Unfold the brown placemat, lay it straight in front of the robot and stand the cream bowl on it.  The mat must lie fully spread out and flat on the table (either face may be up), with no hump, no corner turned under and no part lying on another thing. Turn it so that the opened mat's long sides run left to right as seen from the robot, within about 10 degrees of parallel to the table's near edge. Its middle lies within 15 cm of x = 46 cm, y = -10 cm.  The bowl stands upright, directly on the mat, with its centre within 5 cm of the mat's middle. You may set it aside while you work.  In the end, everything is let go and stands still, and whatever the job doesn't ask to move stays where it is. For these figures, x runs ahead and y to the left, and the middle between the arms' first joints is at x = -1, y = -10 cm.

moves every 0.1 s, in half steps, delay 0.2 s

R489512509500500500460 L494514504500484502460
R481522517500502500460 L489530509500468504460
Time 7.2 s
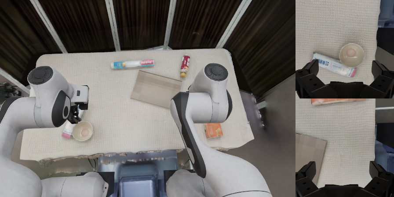C568 R554702318499600502500502400085e557618199 L429700313501600501506501400085e432619194

R472532524500504500460 L487542513500462506460
R474532524500502500460 L489540513500462506465
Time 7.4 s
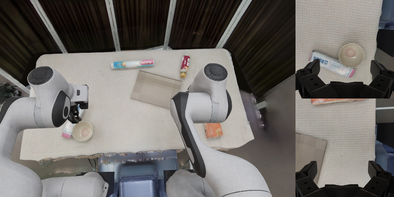C568 R552704320499600502499502400071e556617201 L427703314500600501518501402071e434618195

R476528522500502500460 L491534511500464504475
R474528520500504500469 L489534509500464504485
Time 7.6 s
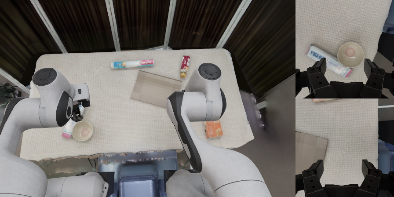C568 R550707322499600502498502400052e556616205 L426707315498600500532501405051e436617198

R474530522500504500479 L489536511500462504495
R474530522500502500489 L489534511500462506500
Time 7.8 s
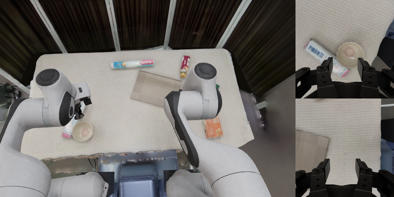C568 R548709323499600502498502400037e556615207 L425709316497600500541501409038e437617200

R476530522 L491532511500462506500
R474528522500502502500 L491534509502464504500
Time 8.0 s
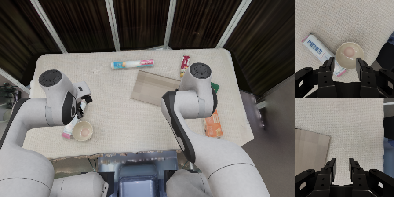C568 R546712325499600502496502400022e556614211 L424713317495600499554502416036e438616203

R474528522 L491534509502464504500
R476530522500504500500 L491534507500462504500
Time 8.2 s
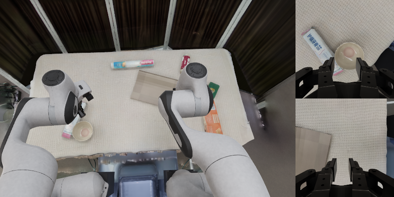C568 R543715327499600502496502400021e555613214 L423716318493600498565503424036e440615206

R476530522 L493532508500462506500
R474530522500504500500 L491532509500464506500
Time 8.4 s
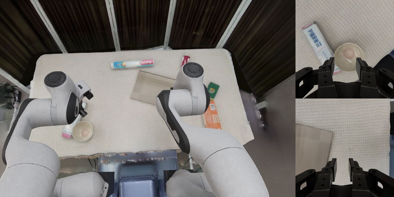C568 R541718329499600502495502400021e555612218 L422720318492600498575504434036e440614209

R476530522 L489530507500464506500
R476530522 L489530507500462504500
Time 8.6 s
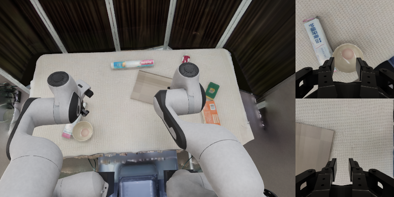C568 R539721331499600502494502400021e554611222 L421723319491600497583506445036e441613212

R476530520500504500500 L491530509500462504500
R474530520 L493530508500464506500
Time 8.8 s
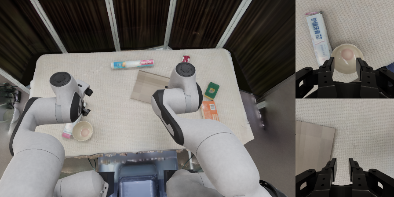C568 R536725334499600502493502400021e553611227 L420727320490599495592507461036e442612217

R476532520 L493530508500464506500
R476532522500504500500 L494528506500462506500
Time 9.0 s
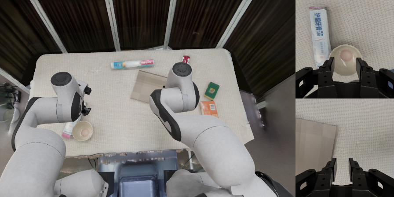C568 R534728336499600502491502400021e553610232 L419730320489599493596509474036e442612220

R478532520 L492528505500462506500
R478532520500504500500 L491528507500464506500
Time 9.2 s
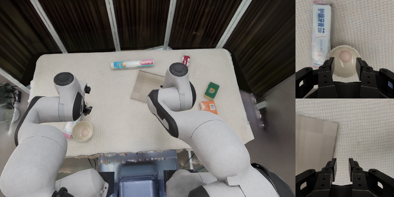C568 R531731338499600502490501400021e552610236 L418733320488599492599511488036e442611224

R478532520 L493528508500464504500
R480534521500502500500 L494526506500462504500
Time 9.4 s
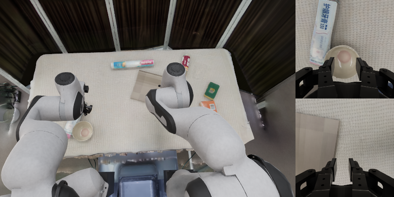C568 R530734339499600501489501401021e552611239 L418735321488599490599512498036e441611227

R478534520500504500500 L494526504500464506500
R481534519 L496526504500464506500
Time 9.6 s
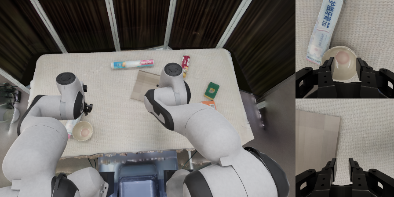C568 R527738341499600501488501401021e551611244 L417739321488599488598514516036e440611231

R481534519500504498500 L496526504500462506500
R481534519 L494526506500462504500
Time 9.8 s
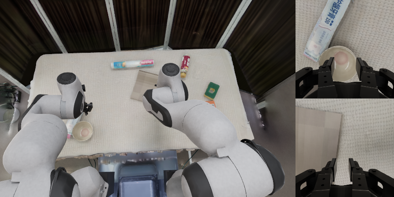C568 R526740342499600501487501401021e550612248 L416741321488598487596515525036e439611233

R481534519500504500500 L494526504500464504500
R481536519 L496526504500464504500
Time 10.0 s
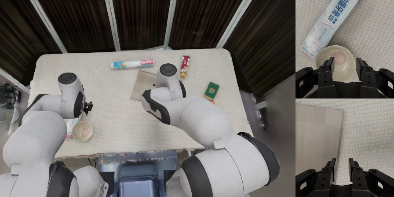C568 R524744344499600501486501401021e550613252 L416743321488598485591517539036e438611237

R483536519500504500500 L496524502500464506500
R481538517 L498524502500464506500
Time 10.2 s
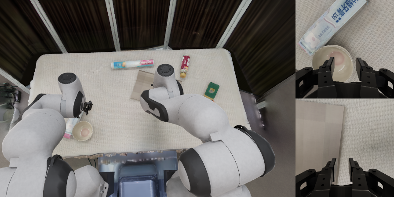C568 R522747346499600501484501401021e549614256 L415746321489598483584518551036e436611240

R481538517500504498500 L496524502500462506500
R485538515500506498500 L496524502500462504500
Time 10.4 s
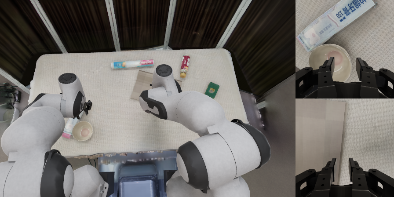C568 R520751347499600501483501401021e549615261 L415748321490598482576520562036e434611243

R487538515500506500500 L496522502500464504500
R487538515 L498522500500464506500
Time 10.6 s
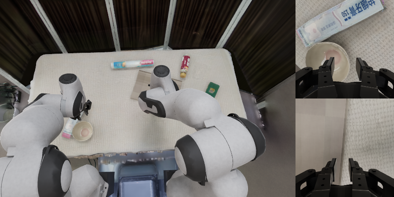C568 R519755348499600501481501402021e548617265 L414751321491598480566521572036e432612245

R487540513500504500500 L498522500500462506500
R487540513500506498500 L500522500500462504500
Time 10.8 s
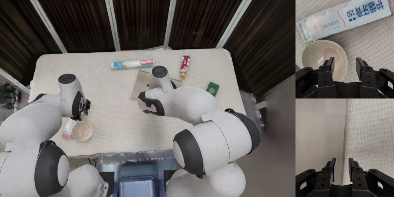C568 R517759350499600501479501402021e547618269 L414753321492597479555522581036e430612248

R489538509 L498520500500466504500
R493532510500504500500 L498516500500472504500
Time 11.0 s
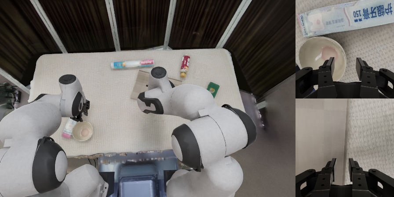C568 R516763351499600501478500403021e547620272 L414755321493597478542523588036e429613250

R498526506 L498512500500478504500
R498514506 L498508502500488502500
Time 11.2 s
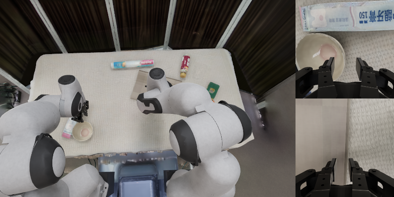C568 R515766351500600501476500403021e546622276 L414757320495597477531524592036e427613251

R498514504500502500500 L498506500500492500500
R498514504 L500506500500488500500
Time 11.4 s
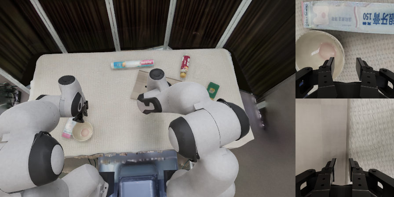C568 R515768352499600500475500403021e545623277 L414758320495597476525524594036e426613252

R498518502500504498500 L500508500500486502500
R498518502 L500510500500486502500
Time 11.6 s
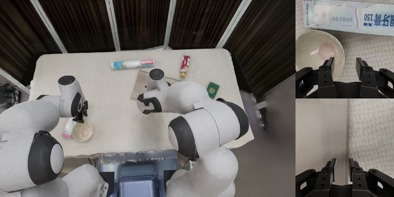C568 R515769352499600500475500403021e545624278 L414759320496597476521524595036e426614253

R498516502 L500510500500486502500
R498514504 L500506500500490500500
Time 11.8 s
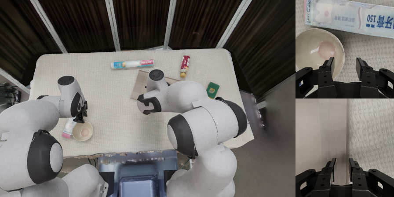C568 R515771352500600500473500404021e545625280 L414760320496597476515524596036e425614253

R500510504
R498504504
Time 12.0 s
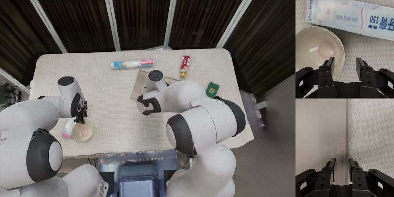C568 R515772352500600500473500404021e544625280 L414760320497597476511524596036e425614254

hold
hold
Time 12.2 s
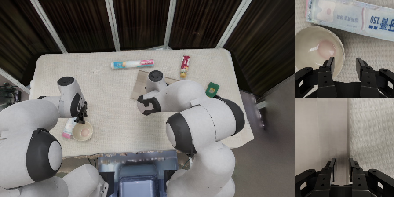C568 R514773352500600500473500404021e544626281 L414760320497597476511524596036e425614254

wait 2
R500506500500502500500
R500508498
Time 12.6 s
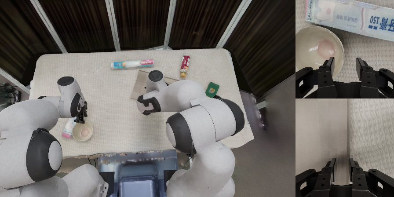C568 R514773352500600500473500404021e544626281 L414760320497597476511524596036e425614254

R500510498
R500510498
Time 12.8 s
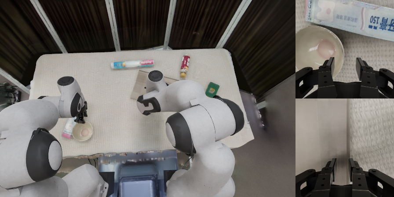C568 R514774352500600500472500404021e544626281 L414760320497597476510524596036e425614254

R500510498
R500508500
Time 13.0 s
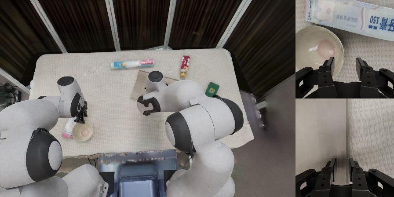C568 R514774352500600500472500404021e544627282 L414760320497597476510524596036e425614254

R500508500
R500506500
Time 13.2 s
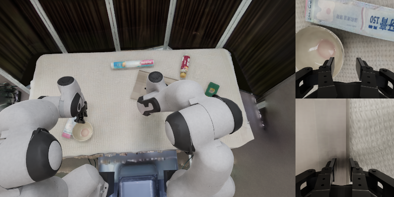C568 R514775352500600500472500404021e544627282 L414760320497597476510524596036e425614254

R500508500
R498508500
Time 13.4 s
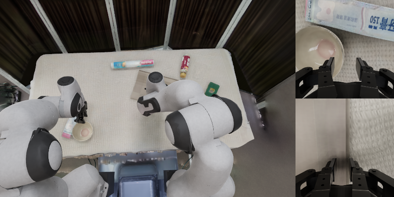C568 R515776352500600500472500404021e544627283 L414760320497597476510524596036e425614254

R500508502
R498510502
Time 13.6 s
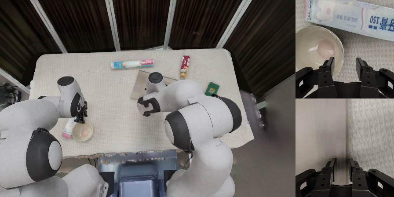C568 R515777352500600500472500404021e543628283 L414760320497597476511524596036e425614254

R500500500
hold
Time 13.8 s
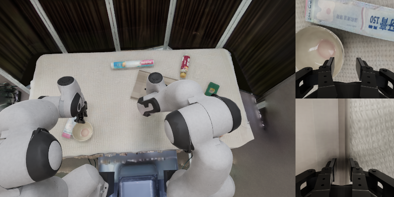C568 R515777352500600500472500404021e543628283 L414760320497597476511524596036e425614254

hold
hold
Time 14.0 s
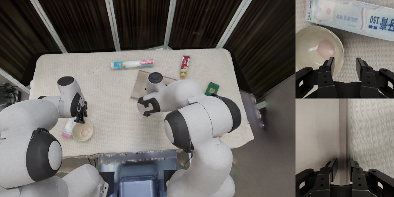C568 R515777352500600501472501404021e543628283 L414760320497597476511524596036e425614254

L495526490
R500500498 L490552477
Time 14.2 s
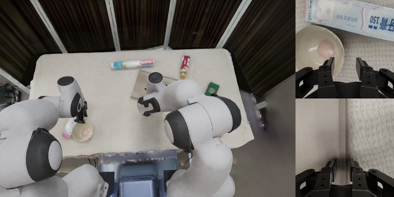C568 R515777352500600501472501404021e543628283 L414760320497597476511524596036e425614254

L492558477
L495542488
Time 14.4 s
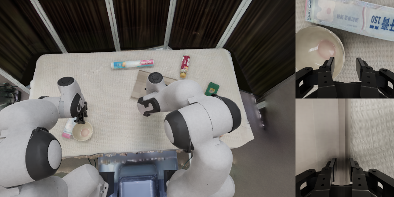C568 R515777352500600501472501404021e543628283 L413763319498597475511525596036e423615256

R500500498500500500479 L498510502502500502464
R500500498500500500479 L498502502500500502464
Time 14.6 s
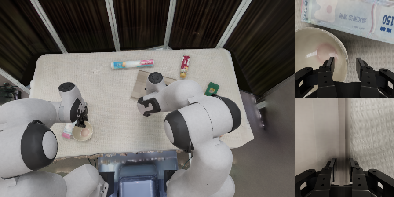C568 R515777352500600501472501404021e543628283 L413770316498597476511524596036e420616260

R500500498500500500483 L500500502500500500468
R500500500500500500490 L500500500500500500478
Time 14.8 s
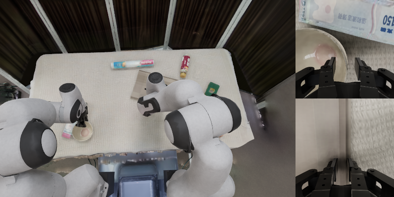C568 R515777352500600501472501404014e543628283 L413770316498597476510524596027e419617260

R500500500500500500490 L500500500500500500488
R500500500500500500490 L500500500500500500495
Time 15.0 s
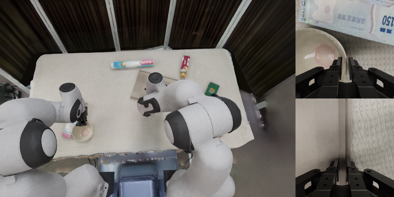C568 R515777352500600501472501404010e543628283 L412770316498597476510525596008e419617260

L500500500500500500495
L500500500500500500495
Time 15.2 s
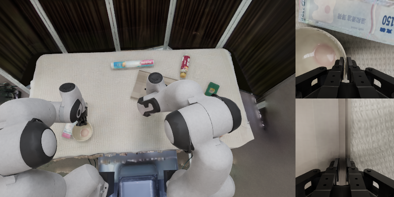C568 R515777352500600501472501404010e543628283 L413770316498597476510525596005e419617260

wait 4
R502472502 L500474500
R502444504 L500450500
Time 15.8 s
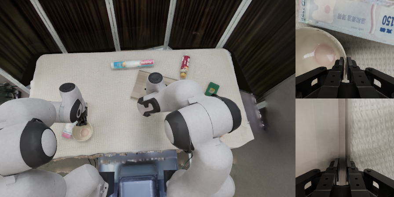C568 R515777352500600501472501404010e543628283 L413770316498597476510525596005e419617260

R503412508 L501422490
R501402508 L504416480
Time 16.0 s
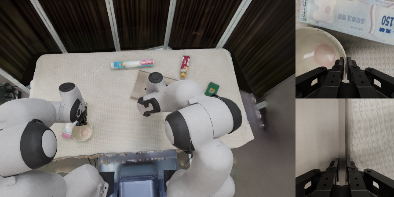C568 R515774352500600501472501404010e544626281 L412768317498597476510524596005e421616258

R502444504 L503452482
R500484502 L502486494
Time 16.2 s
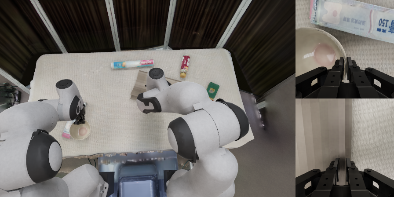C568 R515765353500600501472501404010e545622276 L412759316497597476510524596005e427613251

R500510500 L502510500
R500504504 L500506502
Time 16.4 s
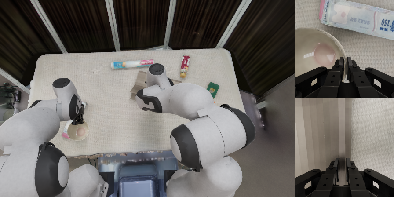C568 R515759353500600501472501404010e546620272 L412754314497597476510524596005e431612246

R500494506 L496496502
R500494504
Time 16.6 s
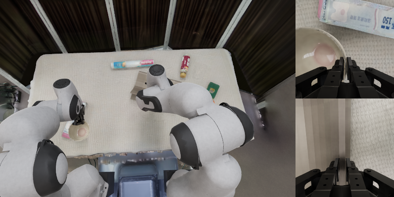C568 R515761353500600500472500404010e546621273 L413756314498597476511524596005e430612247

hold
hold
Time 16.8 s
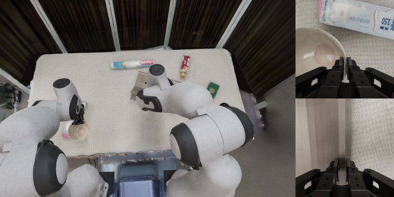C568 R515760353500600501472501404010e546620273 L413756315498597476511524596005e430612247

hold
hold
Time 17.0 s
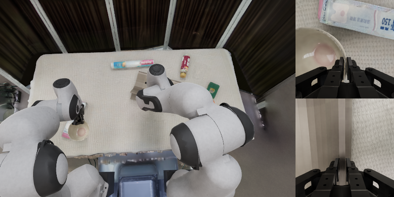C568 R515760353500600501472501404010e546620272 L413755315498597476511525596005e430612247

hold
hold
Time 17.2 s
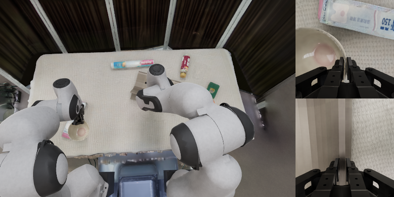C568 R515760353500600501472501404010e546620272 L413755315498597476510525596005e430612247

R500470502500500502490 L486498497500496500495
R500440504502500504490 L474496496500494500495
R500418504502498506490 L464494495500494500495
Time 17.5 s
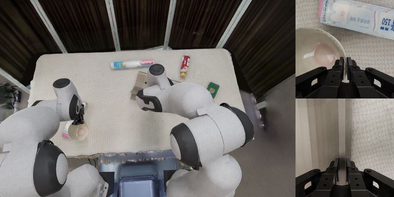C568 R515760354500600501472501404010e546620272 L412755314498597476510525596005e430612247

R498450500 L478496498
R498462502500492504490 L480496498500496500495
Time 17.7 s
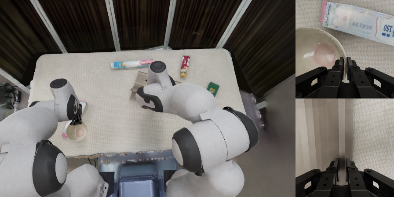C568 R515752354499600502473501404010e547618268 L409755314498597476507525597005e430612246

R497454510500484504490 L474498496500494500495
R497426514500482504490 L462496495500492500495
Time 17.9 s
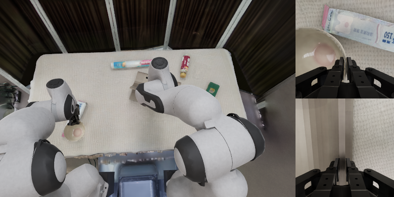C568 R515747354498600502475501403010e548616263 L407755314499597476506525597005e429612246

R496448506498490502490 L476498498
R491464507498482502490 L474500498500496500495
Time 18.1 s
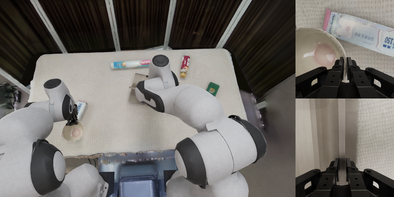C568 R515741356496600502481501402010e548615261 L404754313499597476503524597005e429612246

R491464515500468502490 L462500497500494500495
R488448523500464502490 L444502494500492500495
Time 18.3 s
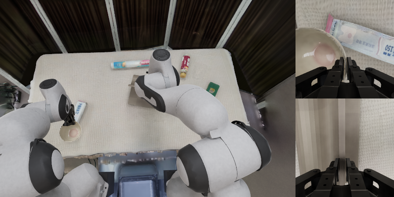C568 R515736356496600501486501401010e549614258 L401754313499597476502524597005e428612246

R485452519498464500490 L444502496500492498495
R481476515498464500490 L452504496500492498495
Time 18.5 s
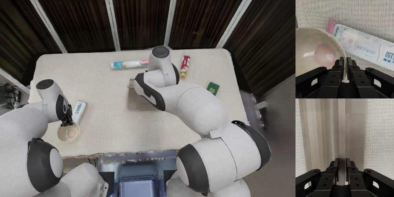C568 R514731358496600501499501400010e549614258 L396754312500597476499524597005e427612246

R479484518500464502490 L450504496500492498495
R479486518500464502490 L468504498
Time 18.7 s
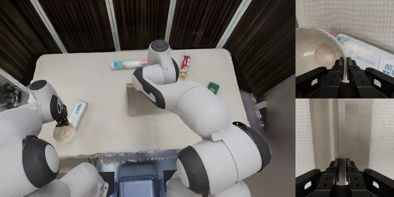C568 R513727360496600500512500401010e549614257 L391754311501597476496524597005e425612247

R475486516500464502490 L492502501
R469490516498464500490 L506500504
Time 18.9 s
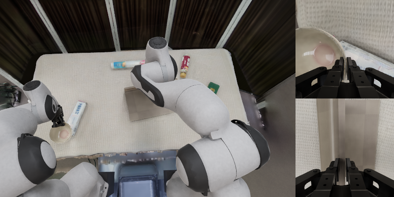C568 R511725362496600500526501403010e548614259 L386754311502597476493524597005e423612247

R469494516498464500490 L504500502
R467498516500464500490
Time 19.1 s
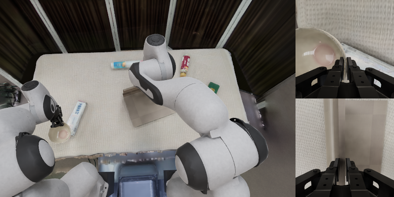C568 R508723363496600499539501408010e548615260 L385754311502597476493524597005e422613248

R465498513500464502490
R461500507500462500490
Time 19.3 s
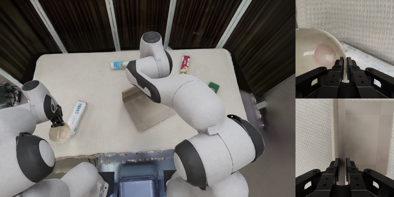C568 R505723364496600498551500414010e547616262 L386754311502597476493524597005e422613248

R457502507500464500490
R454506505500464500490
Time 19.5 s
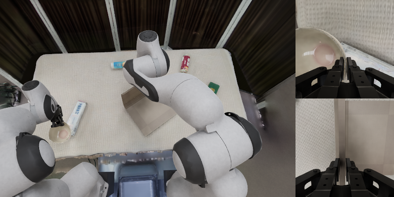C568 R501722365496600498563500422010e546616264 L386754311502597476493524597005e422613248

R452508500498464500490
R450512498498464500490
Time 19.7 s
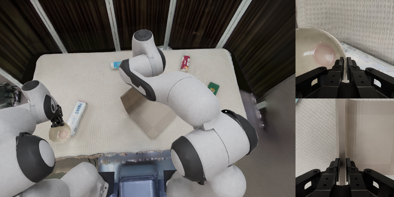C568 R497722366497600497573500431010e545617266 L386754311502597476493524597005e422613248

R448516494498464498490
R445524488496464494490
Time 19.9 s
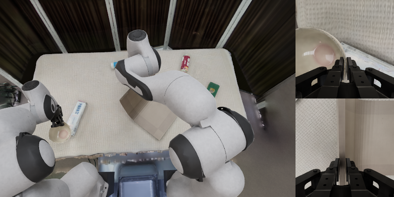C568 R492723365498600496581500442010e544618268 L386754311502597476493524597005e422613248

R441528484495464492490
R439532481495466492490
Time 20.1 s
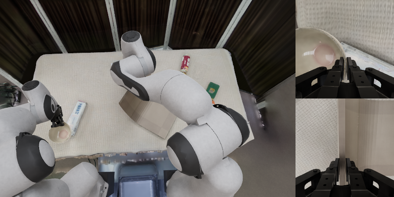C568 R487725364499600495589498454010e542620270 L386754311502597476493524597005e422613248

R443536480497468490490
R465526485498480494490
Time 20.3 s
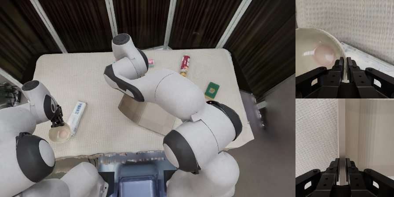C568 R479729361504600493595494469010e539622273 L386754311502597476493524597005e422613248

R465528481499484492490
R463532479499478490490
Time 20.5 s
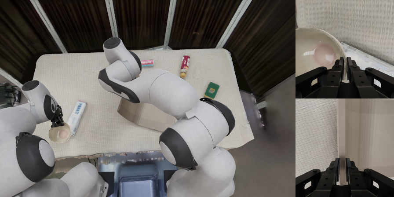C568 R475731360508599493597491476010e538623275 L386754311502597476493524597005e422613248

R456536475499478490490
R454540472499482490490
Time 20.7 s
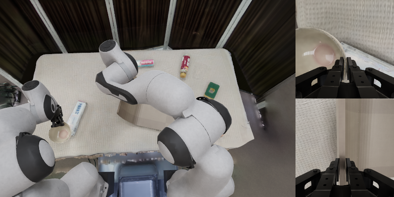C568 R473734358511599493598488483010e536625276 L386754311502597476493524597005e422613248

R468538477499482488490
R458546471499478488490
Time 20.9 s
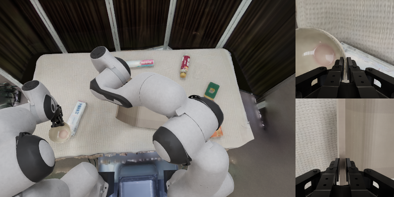C568 R467738354516598494598483492010e532627278 L386754311502597476493524597005e422613248

R450554470499482488490
R456552477501488488490
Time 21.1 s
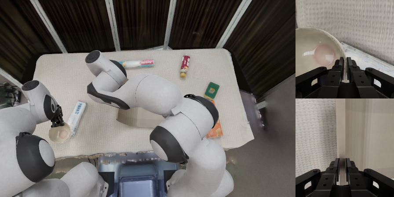C568 R463743351522598495598478500010e529630280 L386754311502597476493524597005e422613248

R457552481501490486490
R471534488501494492490
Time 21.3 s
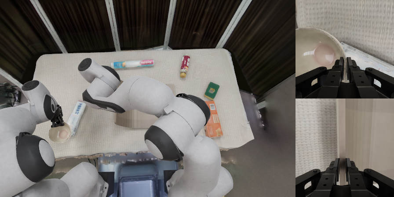C568 R460747348525597496597475504010e526632281 L386754311502597476493524597005e422613248

R470534496503498492490
R465540505505500492490
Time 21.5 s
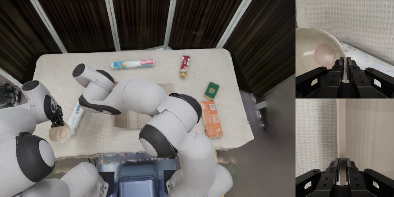C568 R456752346529596497595471507010e522636283 L386754311502597476493524597005e422613248

R452556498505500490490
R460546495505500492490
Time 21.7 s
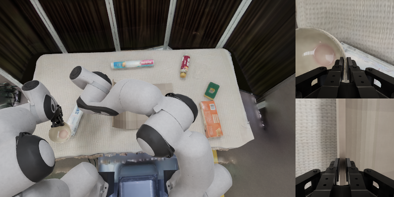C568 R454754346531595498595469507010e519639284 L386754311502597476493524597005e422613248

R476526502
R482518505
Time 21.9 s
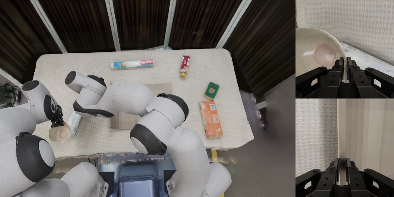C568 R449761345535594500594465507010e514644286 L386754311502597476493524597005e422613248

R476530498500500498490
R478530496
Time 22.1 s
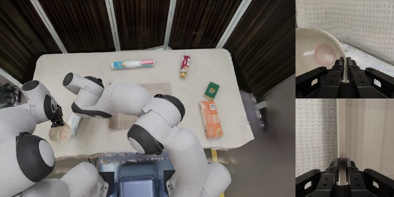C568 R447762346535594501593465506010e512646286 L386754311502597476493524597005e422613248

R482518499
R490508501
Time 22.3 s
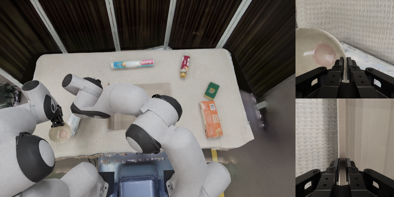C568 R445765345536593501593464507010e510649287 L386754311502597476493524597005e422613248

R492510499
R490514497
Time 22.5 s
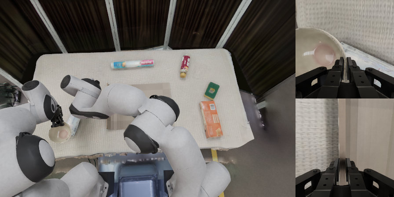C568 R443766346536593501593464506010e509651287 L386754311502597476493524597005e422613248

R486516497502500498490
R488516499
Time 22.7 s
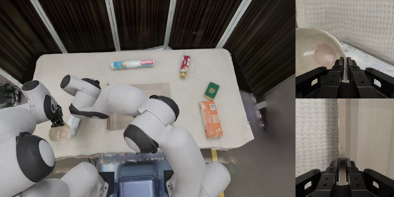C568 R443767346536593501593464506010e509651288 L386754311502597476493524597005e422613248

R488514499
R494508502
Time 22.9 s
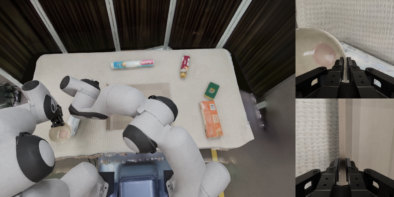C568 R442768345537593502593463506010e508652288 L386754311502597476493524597005e422613248

R498504502
hold
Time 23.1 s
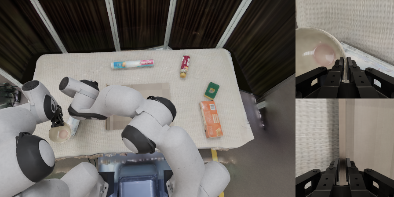C568 R441769345537593502593463506010e507653288 L386754311502597476493524597005e422613248

R498504498
R498504498
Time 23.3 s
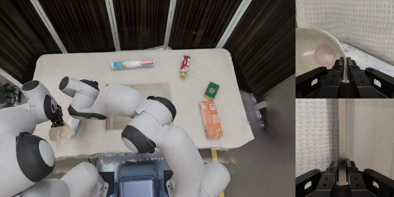C568 R441769346537593502593463506010e507654288 L386754311502597476493524597005e422613248

R498504498
hold
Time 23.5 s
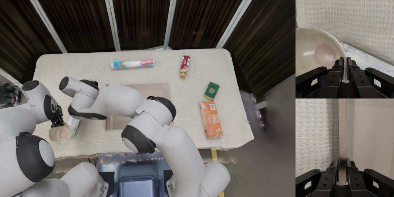C568 R441769345537593502593463506010e507654288 L386754311502597476493524597005e422613248

hold
hold
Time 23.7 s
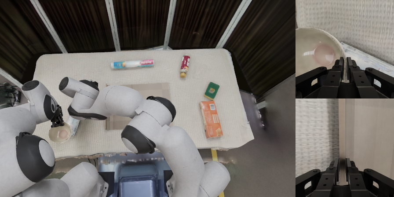C568 R441769345537593502593463506010e507654288 L386754311502597476493524597005e422613248

hold
R498500500500500500530
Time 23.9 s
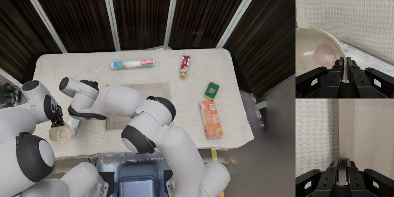C568 R441769345537593502593463506010e507654288 L386754311502597476493524597005e422613248

R500500500500500500530
R500500500500500500528
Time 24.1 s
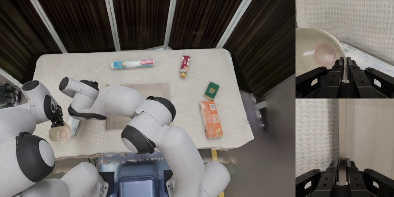C568 R441769345537593502593463506011e507654288 L386754311502597476493524597005e422613248

R500500500498500500519
R500500500498500500510
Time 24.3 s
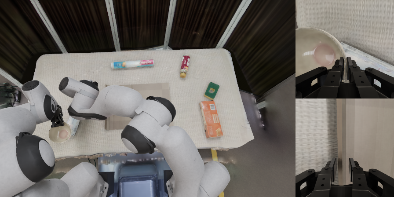C568 R441769345537593502593463506026e506654288 L386754311502597476493524597005e422613248

hold
hold
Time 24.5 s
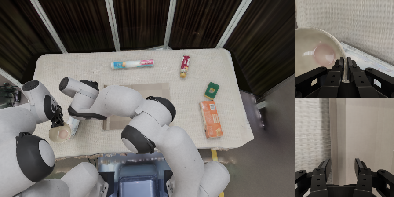C568 R441770345537593502593463506040e506654288 L386754311502597476493524597005e422613248

hold
hold
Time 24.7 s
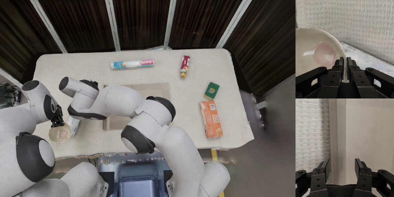C568 R441769345537593502593463506040e506654288 L386754311502597476493524597005e422613248

hold
hold
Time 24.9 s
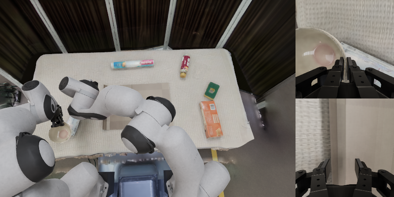C568 R441769345537593502593463506040e506654288 L386754311502597476493524597005e422613248

hold
R486482499
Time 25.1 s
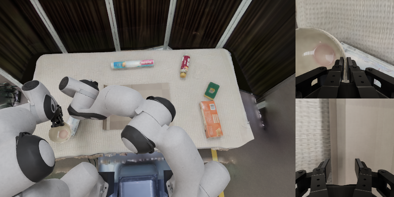C568 R441769345537593501593463506040e506654288 L386754311502597476493524597005e422613248

R474466498
R492444497502500506500
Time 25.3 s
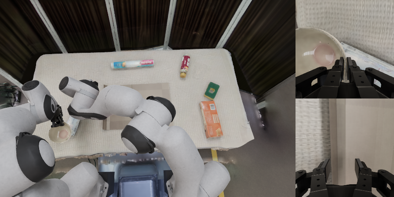C568 R440769345537593501593463506040e506654288 L386754311502597476493524597005e422613248

R520440498501502510500
R544438499499504512500
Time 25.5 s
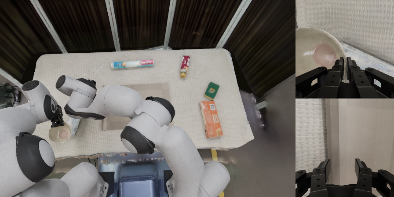C568 R438765345537593502593463506040e507653287 L386754311502597476493524597005e422613248

R554452498499504512500
R557470492501504512500
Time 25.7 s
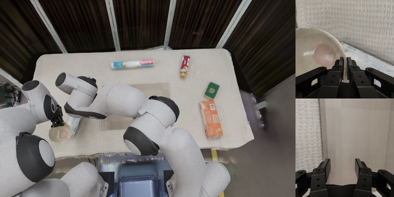C568 R441758345533594501594467505040e510647285 L386754311502597476493524597005e422613248

R567480489501504514500
R545486493499502510500
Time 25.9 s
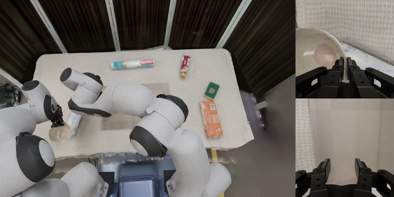C568 R446753346529596500596471503040e516640284 L386754311502597476493524597005e422613248

R544486495499502510500 L528500506500504500495
R551488492501504510500 L557500512500506500495
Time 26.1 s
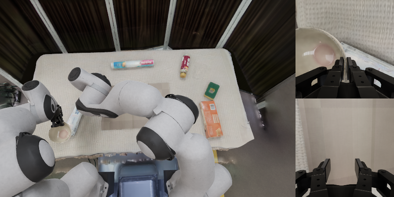C568 R454750345524597500597476502040e522634281 L386754311502597476493524597005e422613248

R575484494501504512500 L577498518500506502495
R552486496501502508500 L547496510
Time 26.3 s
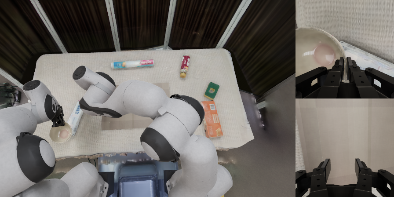C568 R457750344521598500598479501040e526630279 L391755312502597476496524597005e424613248

R541492493500502506500 L537498509500502500495
R549496490500502506500 L547500512500504500495
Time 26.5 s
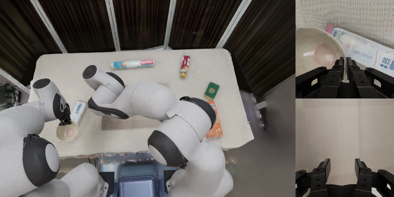C568 R464748345519598500598481500040e530627276 L397754314501597476497524597005e425612248

R577488494501502510500 L573500520500506500495
R554488498501502508500 L551498512
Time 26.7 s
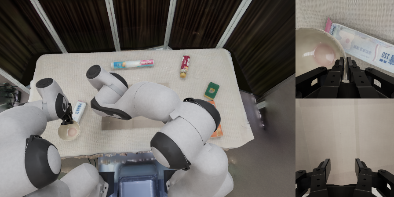C568 R467747344517598499598483499040e532625274 L400754315501597476498524597005e426612248

R543494491500502506500 L539498509500504500495
R549496492500502506500 L543498513
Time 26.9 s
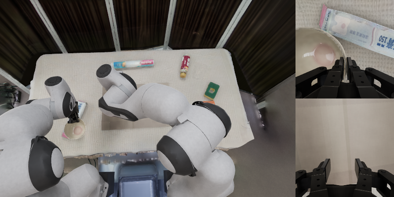C568 R477745344513599500599487498040e536621270 L409754317500597476500524597005e428612248

R577492494501502508500 L571500521500506500495
R554492496502502506500 L549500516
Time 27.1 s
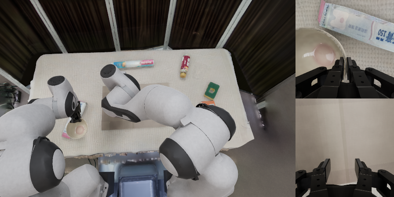C568 R480746343512599498599488497040e539619267 L412754318500597476502524597005e429612248

R541496491502502506500 L539500513498504500495
R549496494501502508500 L545500517498506500495
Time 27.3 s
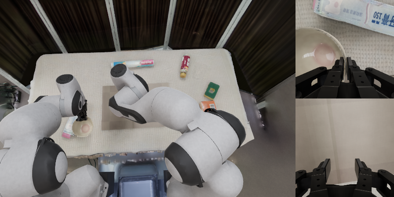C568 R487744343510599499599490496040e541618265 L418754320499597476504524597005e429612249

R579492494501502508500 L570500527500508500495
R555492494 L547500518
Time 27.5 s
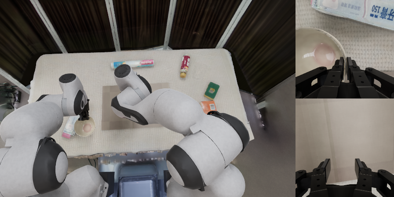C568 R491744342507600499600493496040e543616261 L423755322499597476506524597005e430613250

R541494491500500504500 L537500515500502502495
R549496492500502506500 L545502519498504500495
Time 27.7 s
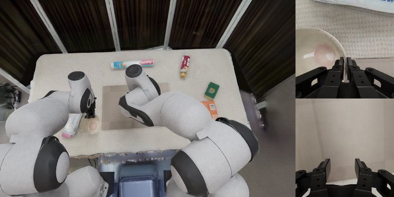C568 R498743342506600499600494495040e544615258 L429755324499597476508524597005e430613251

R579494492501504508500 L570502529498508502495
R552494496502502506500 L545500517
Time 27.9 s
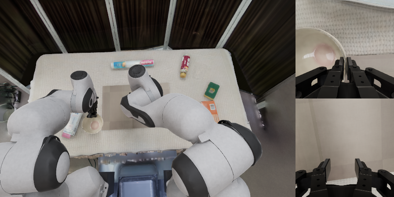C568 R503743341504600498600496495040e546614255 L434755326498597476510524597005e430614254

R541496491 L533500517500504502495
R551496494502500504500 L541502521500506500495
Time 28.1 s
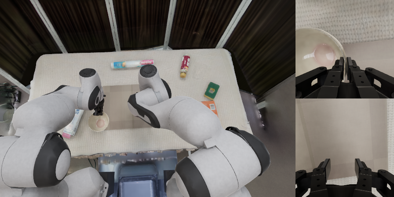C568 R510742341502600499600498493040e547613252 L440755328498597476512524596005e430614255

R579494492502502506500 L566504531500508500495
R553494494 L547502522
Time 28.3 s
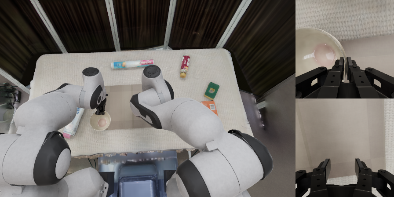C568 R513742340501600498600499494040e548612250 L442755329497597476513524596005e430615257

R541496491 L535502521500504502495
R551496492 L540502525500508502495
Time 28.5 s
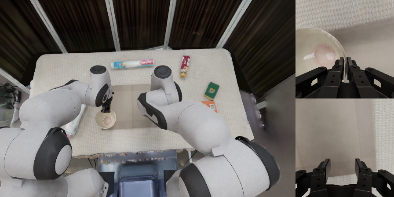C568 R523741339499600499600501493040e549612247 L451756333497597476516524596005e430616261

R579494490 L566506531500510502495
R553494494 L545504521
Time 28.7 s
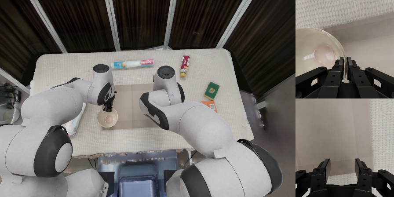C568 R524741339499600499600501493040e550611245 L453756334497597476518524595005e430617263

R541494493 L532502523500504502495
R551494490 L538502527500508502495
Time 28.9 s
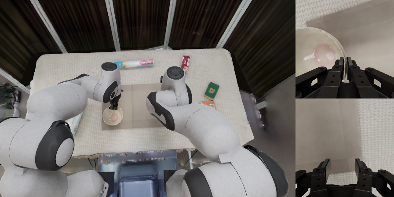C568 R533740338499600499600501493040e551611243 L460756337496597476521524595005e430619266

R579492488 L562506535500510502495
R553496492 L542504523498506502495
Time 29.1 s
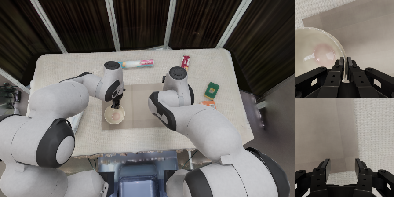C568 R538740338499600499600501493040e552611241 L464757340495597477524524594005e430621270

R543498491 L530504524500506502495
R553496490 L536506531500510502495
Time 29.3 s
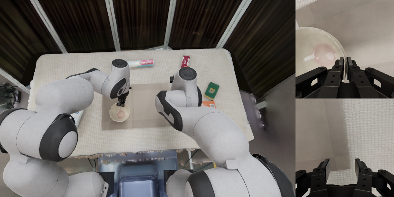C568 R544739337498600499600501493040e553611240 L470757342495597477526524594005e431622273

R579492488 L561510539500512502495
R553494492 L542508525498506502495
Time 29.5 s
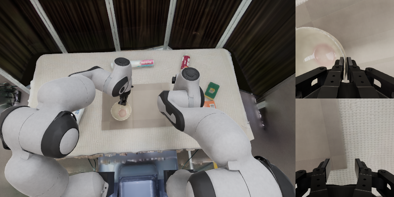C568 R547739336499600499600501493040e553611239 L472757344494597477528524593005e431624276

R512498497 L530506528500508502495
R494502498 L534508531500512502495e528522524
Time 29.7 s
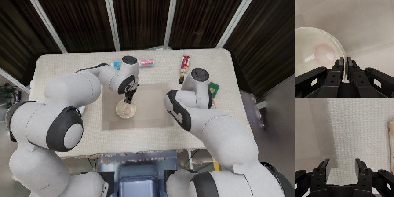C568 R557738335498600499600502493040e554610237 L481759348493597476532524591005e433627280

L553510536500512502495e538530531
R504502498 L542510525500508502495
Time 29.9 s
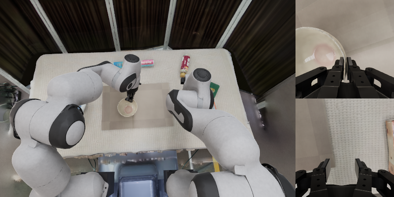C568 R556738335498600499600501493040e554610237 L482759350493597477535524591005e434629283

L520506522500510502495
L510510521500512502495
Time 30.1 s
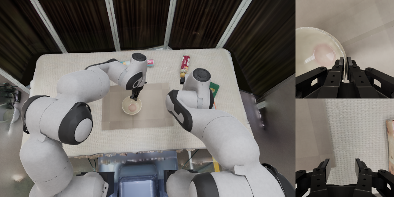C568 R556738335498600499600501493040e554610237 L489760353491597477539524589005e438632286

L521512518500510502495
L519510513500508502495
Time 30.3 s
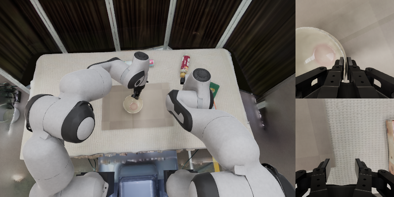C568 R556738335499600499600501493040e554610237 L490761355491597478542524587005e439634287

L509504511502506502495
L505504512502506502495
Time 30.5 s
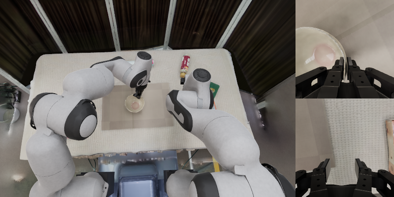C568 R556738335499600499600501493040e554610237 L493762357490597478545524586005e440636289

L507506509500506502495
L509506509500506502495
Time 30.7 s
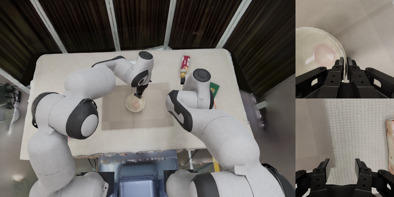C568 R556738335499600499600501493040e554610237 L494763358489597479547524585005e441637290

L509504511500506502495e520508504
L505502508e518504499
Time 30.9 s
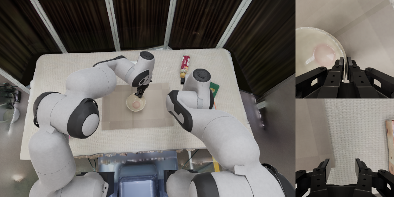C568 R556738335499600499600501493040e554610237 L495764358489597478549524584005e441638291

L502502502
hold
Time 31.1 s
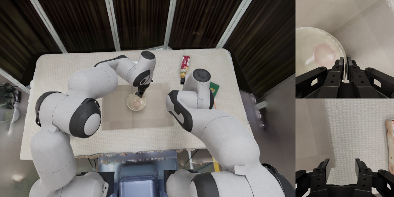C568 R556738335499600499600501493040e554610237 L496764359488597479550524583005e443639291

L496500502
hold
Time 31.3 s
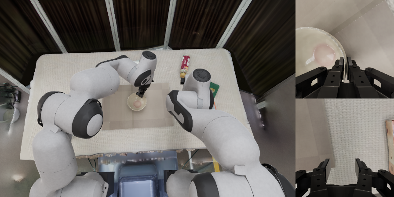C568 R556738335499600499600501493040e554610237 L496764359488597479550524583005e443639291

hold
hold
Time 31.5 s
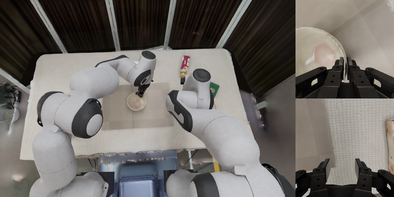C568 R556738335499600499600501493040e554610237 L496764360488597479550524583005e443639291

hold
hold
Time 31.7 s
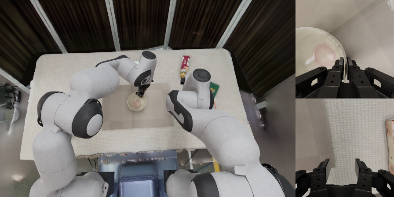C568 R556738335499600499600501493040e554610237 L496764359488597479550525583005e443639291

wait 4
L500516500
L502532500
L504534502
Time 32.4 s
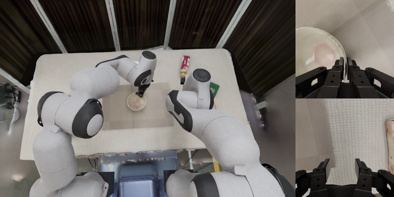C568 R556738335499600499600501493040e554610237 L496764359488597479550525583005e443639291

L504522502
L500504502
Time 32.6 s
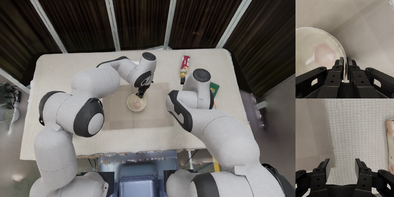C568 R556738335499600499600501493040e554610237 L496769359488597478550525583005e444641293

L498502500
L498502500500500500531
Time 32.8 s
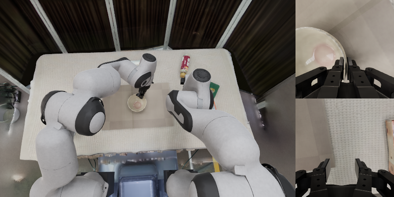C568 R556738335499600499600501493040e554610237 L496769360488597478550525583005e444642294

L500502500500500500531
L500502500500500500528
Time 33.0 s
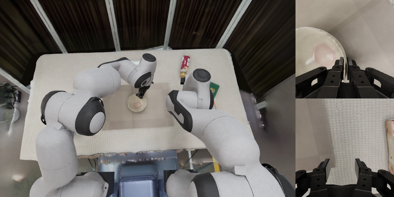C568 R556738335499600499600501493040e554610237 L496770360488597478550525583006e444642294

L500502500500500500519
L500502500500500500509
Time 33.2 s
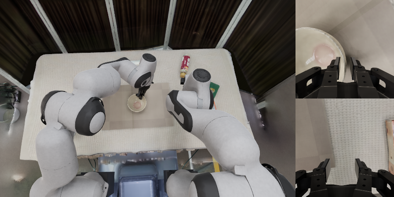C568 R556738335499600499600501493040e554610237 L496770360488597478550525583027e444642294

hold
hold
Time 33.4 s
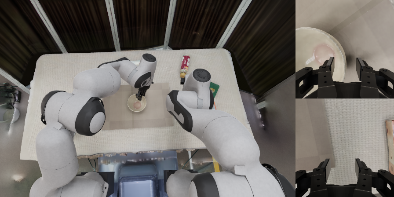C568 R556738335499600499600501493040e554610237 L496770360488597478550525583036e444642294

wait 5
L507462513
L514422523
L522396534
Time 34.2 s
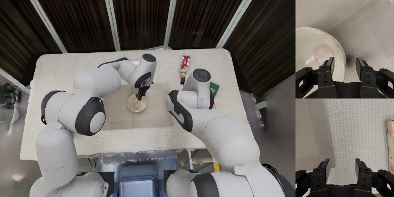C568 R556738335499600499600501493040e554610237 L496769360488597479550525583036e444642293

L524404534
L529430544
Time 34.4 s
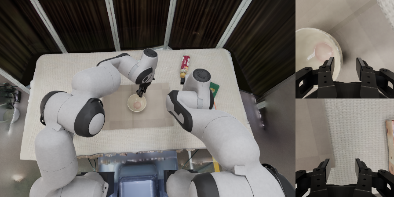C568 R556738335499600499600501493040e554610237 L498760363487597479550524583036e444640292

L532436551e527522512
L524460532e521516508
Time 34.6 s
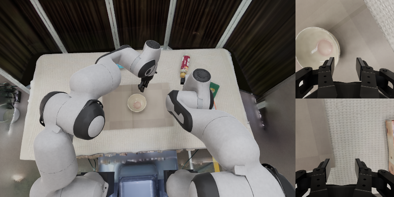C568 R556738335499600499600501493040e554610237 L501749369487597479550524583036e446640292

L509486509
L498508494
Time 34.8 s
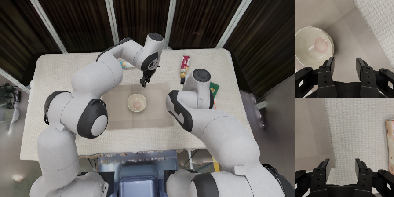C568 R556738335499600499600501493040e554610237 L503745373487597479550524583036e447641292

L496504500
hold
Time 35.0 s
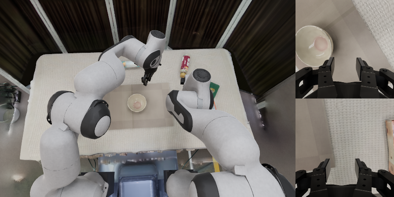C568 R556738335499600499600501493040e554610237 L504744373487597479550525583036e449642292

L502496496
hold
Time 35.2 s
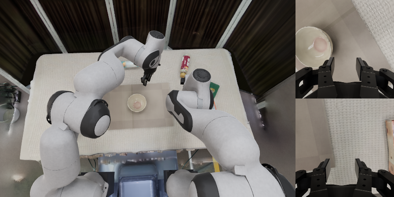C568 R556738335499600499600501493040e554610237 L504745373487597479550525583036e449642293

hold
hold
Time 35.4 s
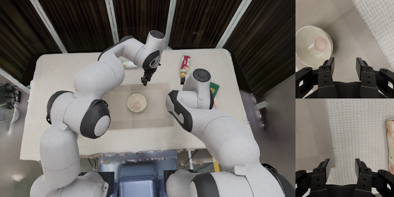C568 R556738335499600499600501493040e554610237 L504744373487597478550525583036e449642293

hold
hold
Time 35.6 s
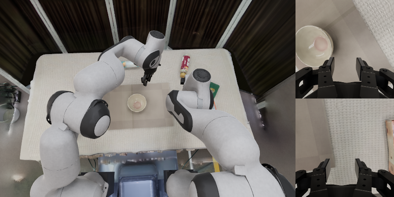C568 R556738335499600499600501493040e554610237 L504744373487597478550525583036e449642293

hold
hold
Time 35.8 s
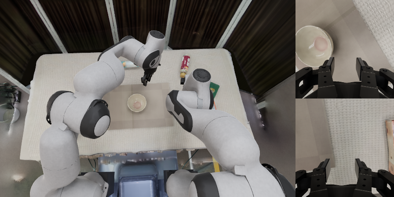C568 R556738335499600499600501493040e554610237 L504744373487597478550525583036e449642292

hold
hold
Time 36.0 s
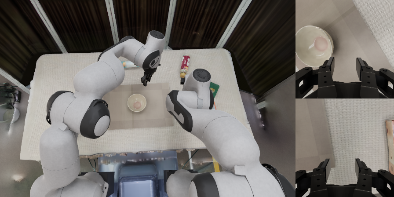C568 R556738335499600499600501493040e554610237 L504744373487597478550525583036e449642292

hold
hold
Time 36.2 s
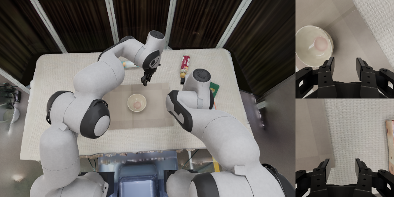C568 R556738335499600499600501493040e554610237 L504744373487597478550525583036e448642292

hold
hold
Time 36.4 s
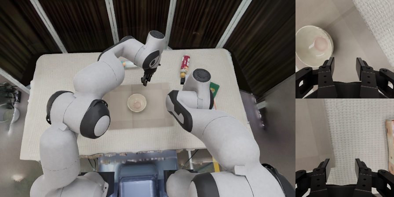C568 R556738335499600499600501493040e554610237 L504744373488597478550525583036e448642292

hold
hold
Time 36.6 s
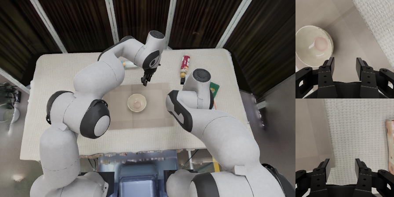C568 R556738335499600499600501493040e554610237 L504744373488597478550525583036e448642292

done
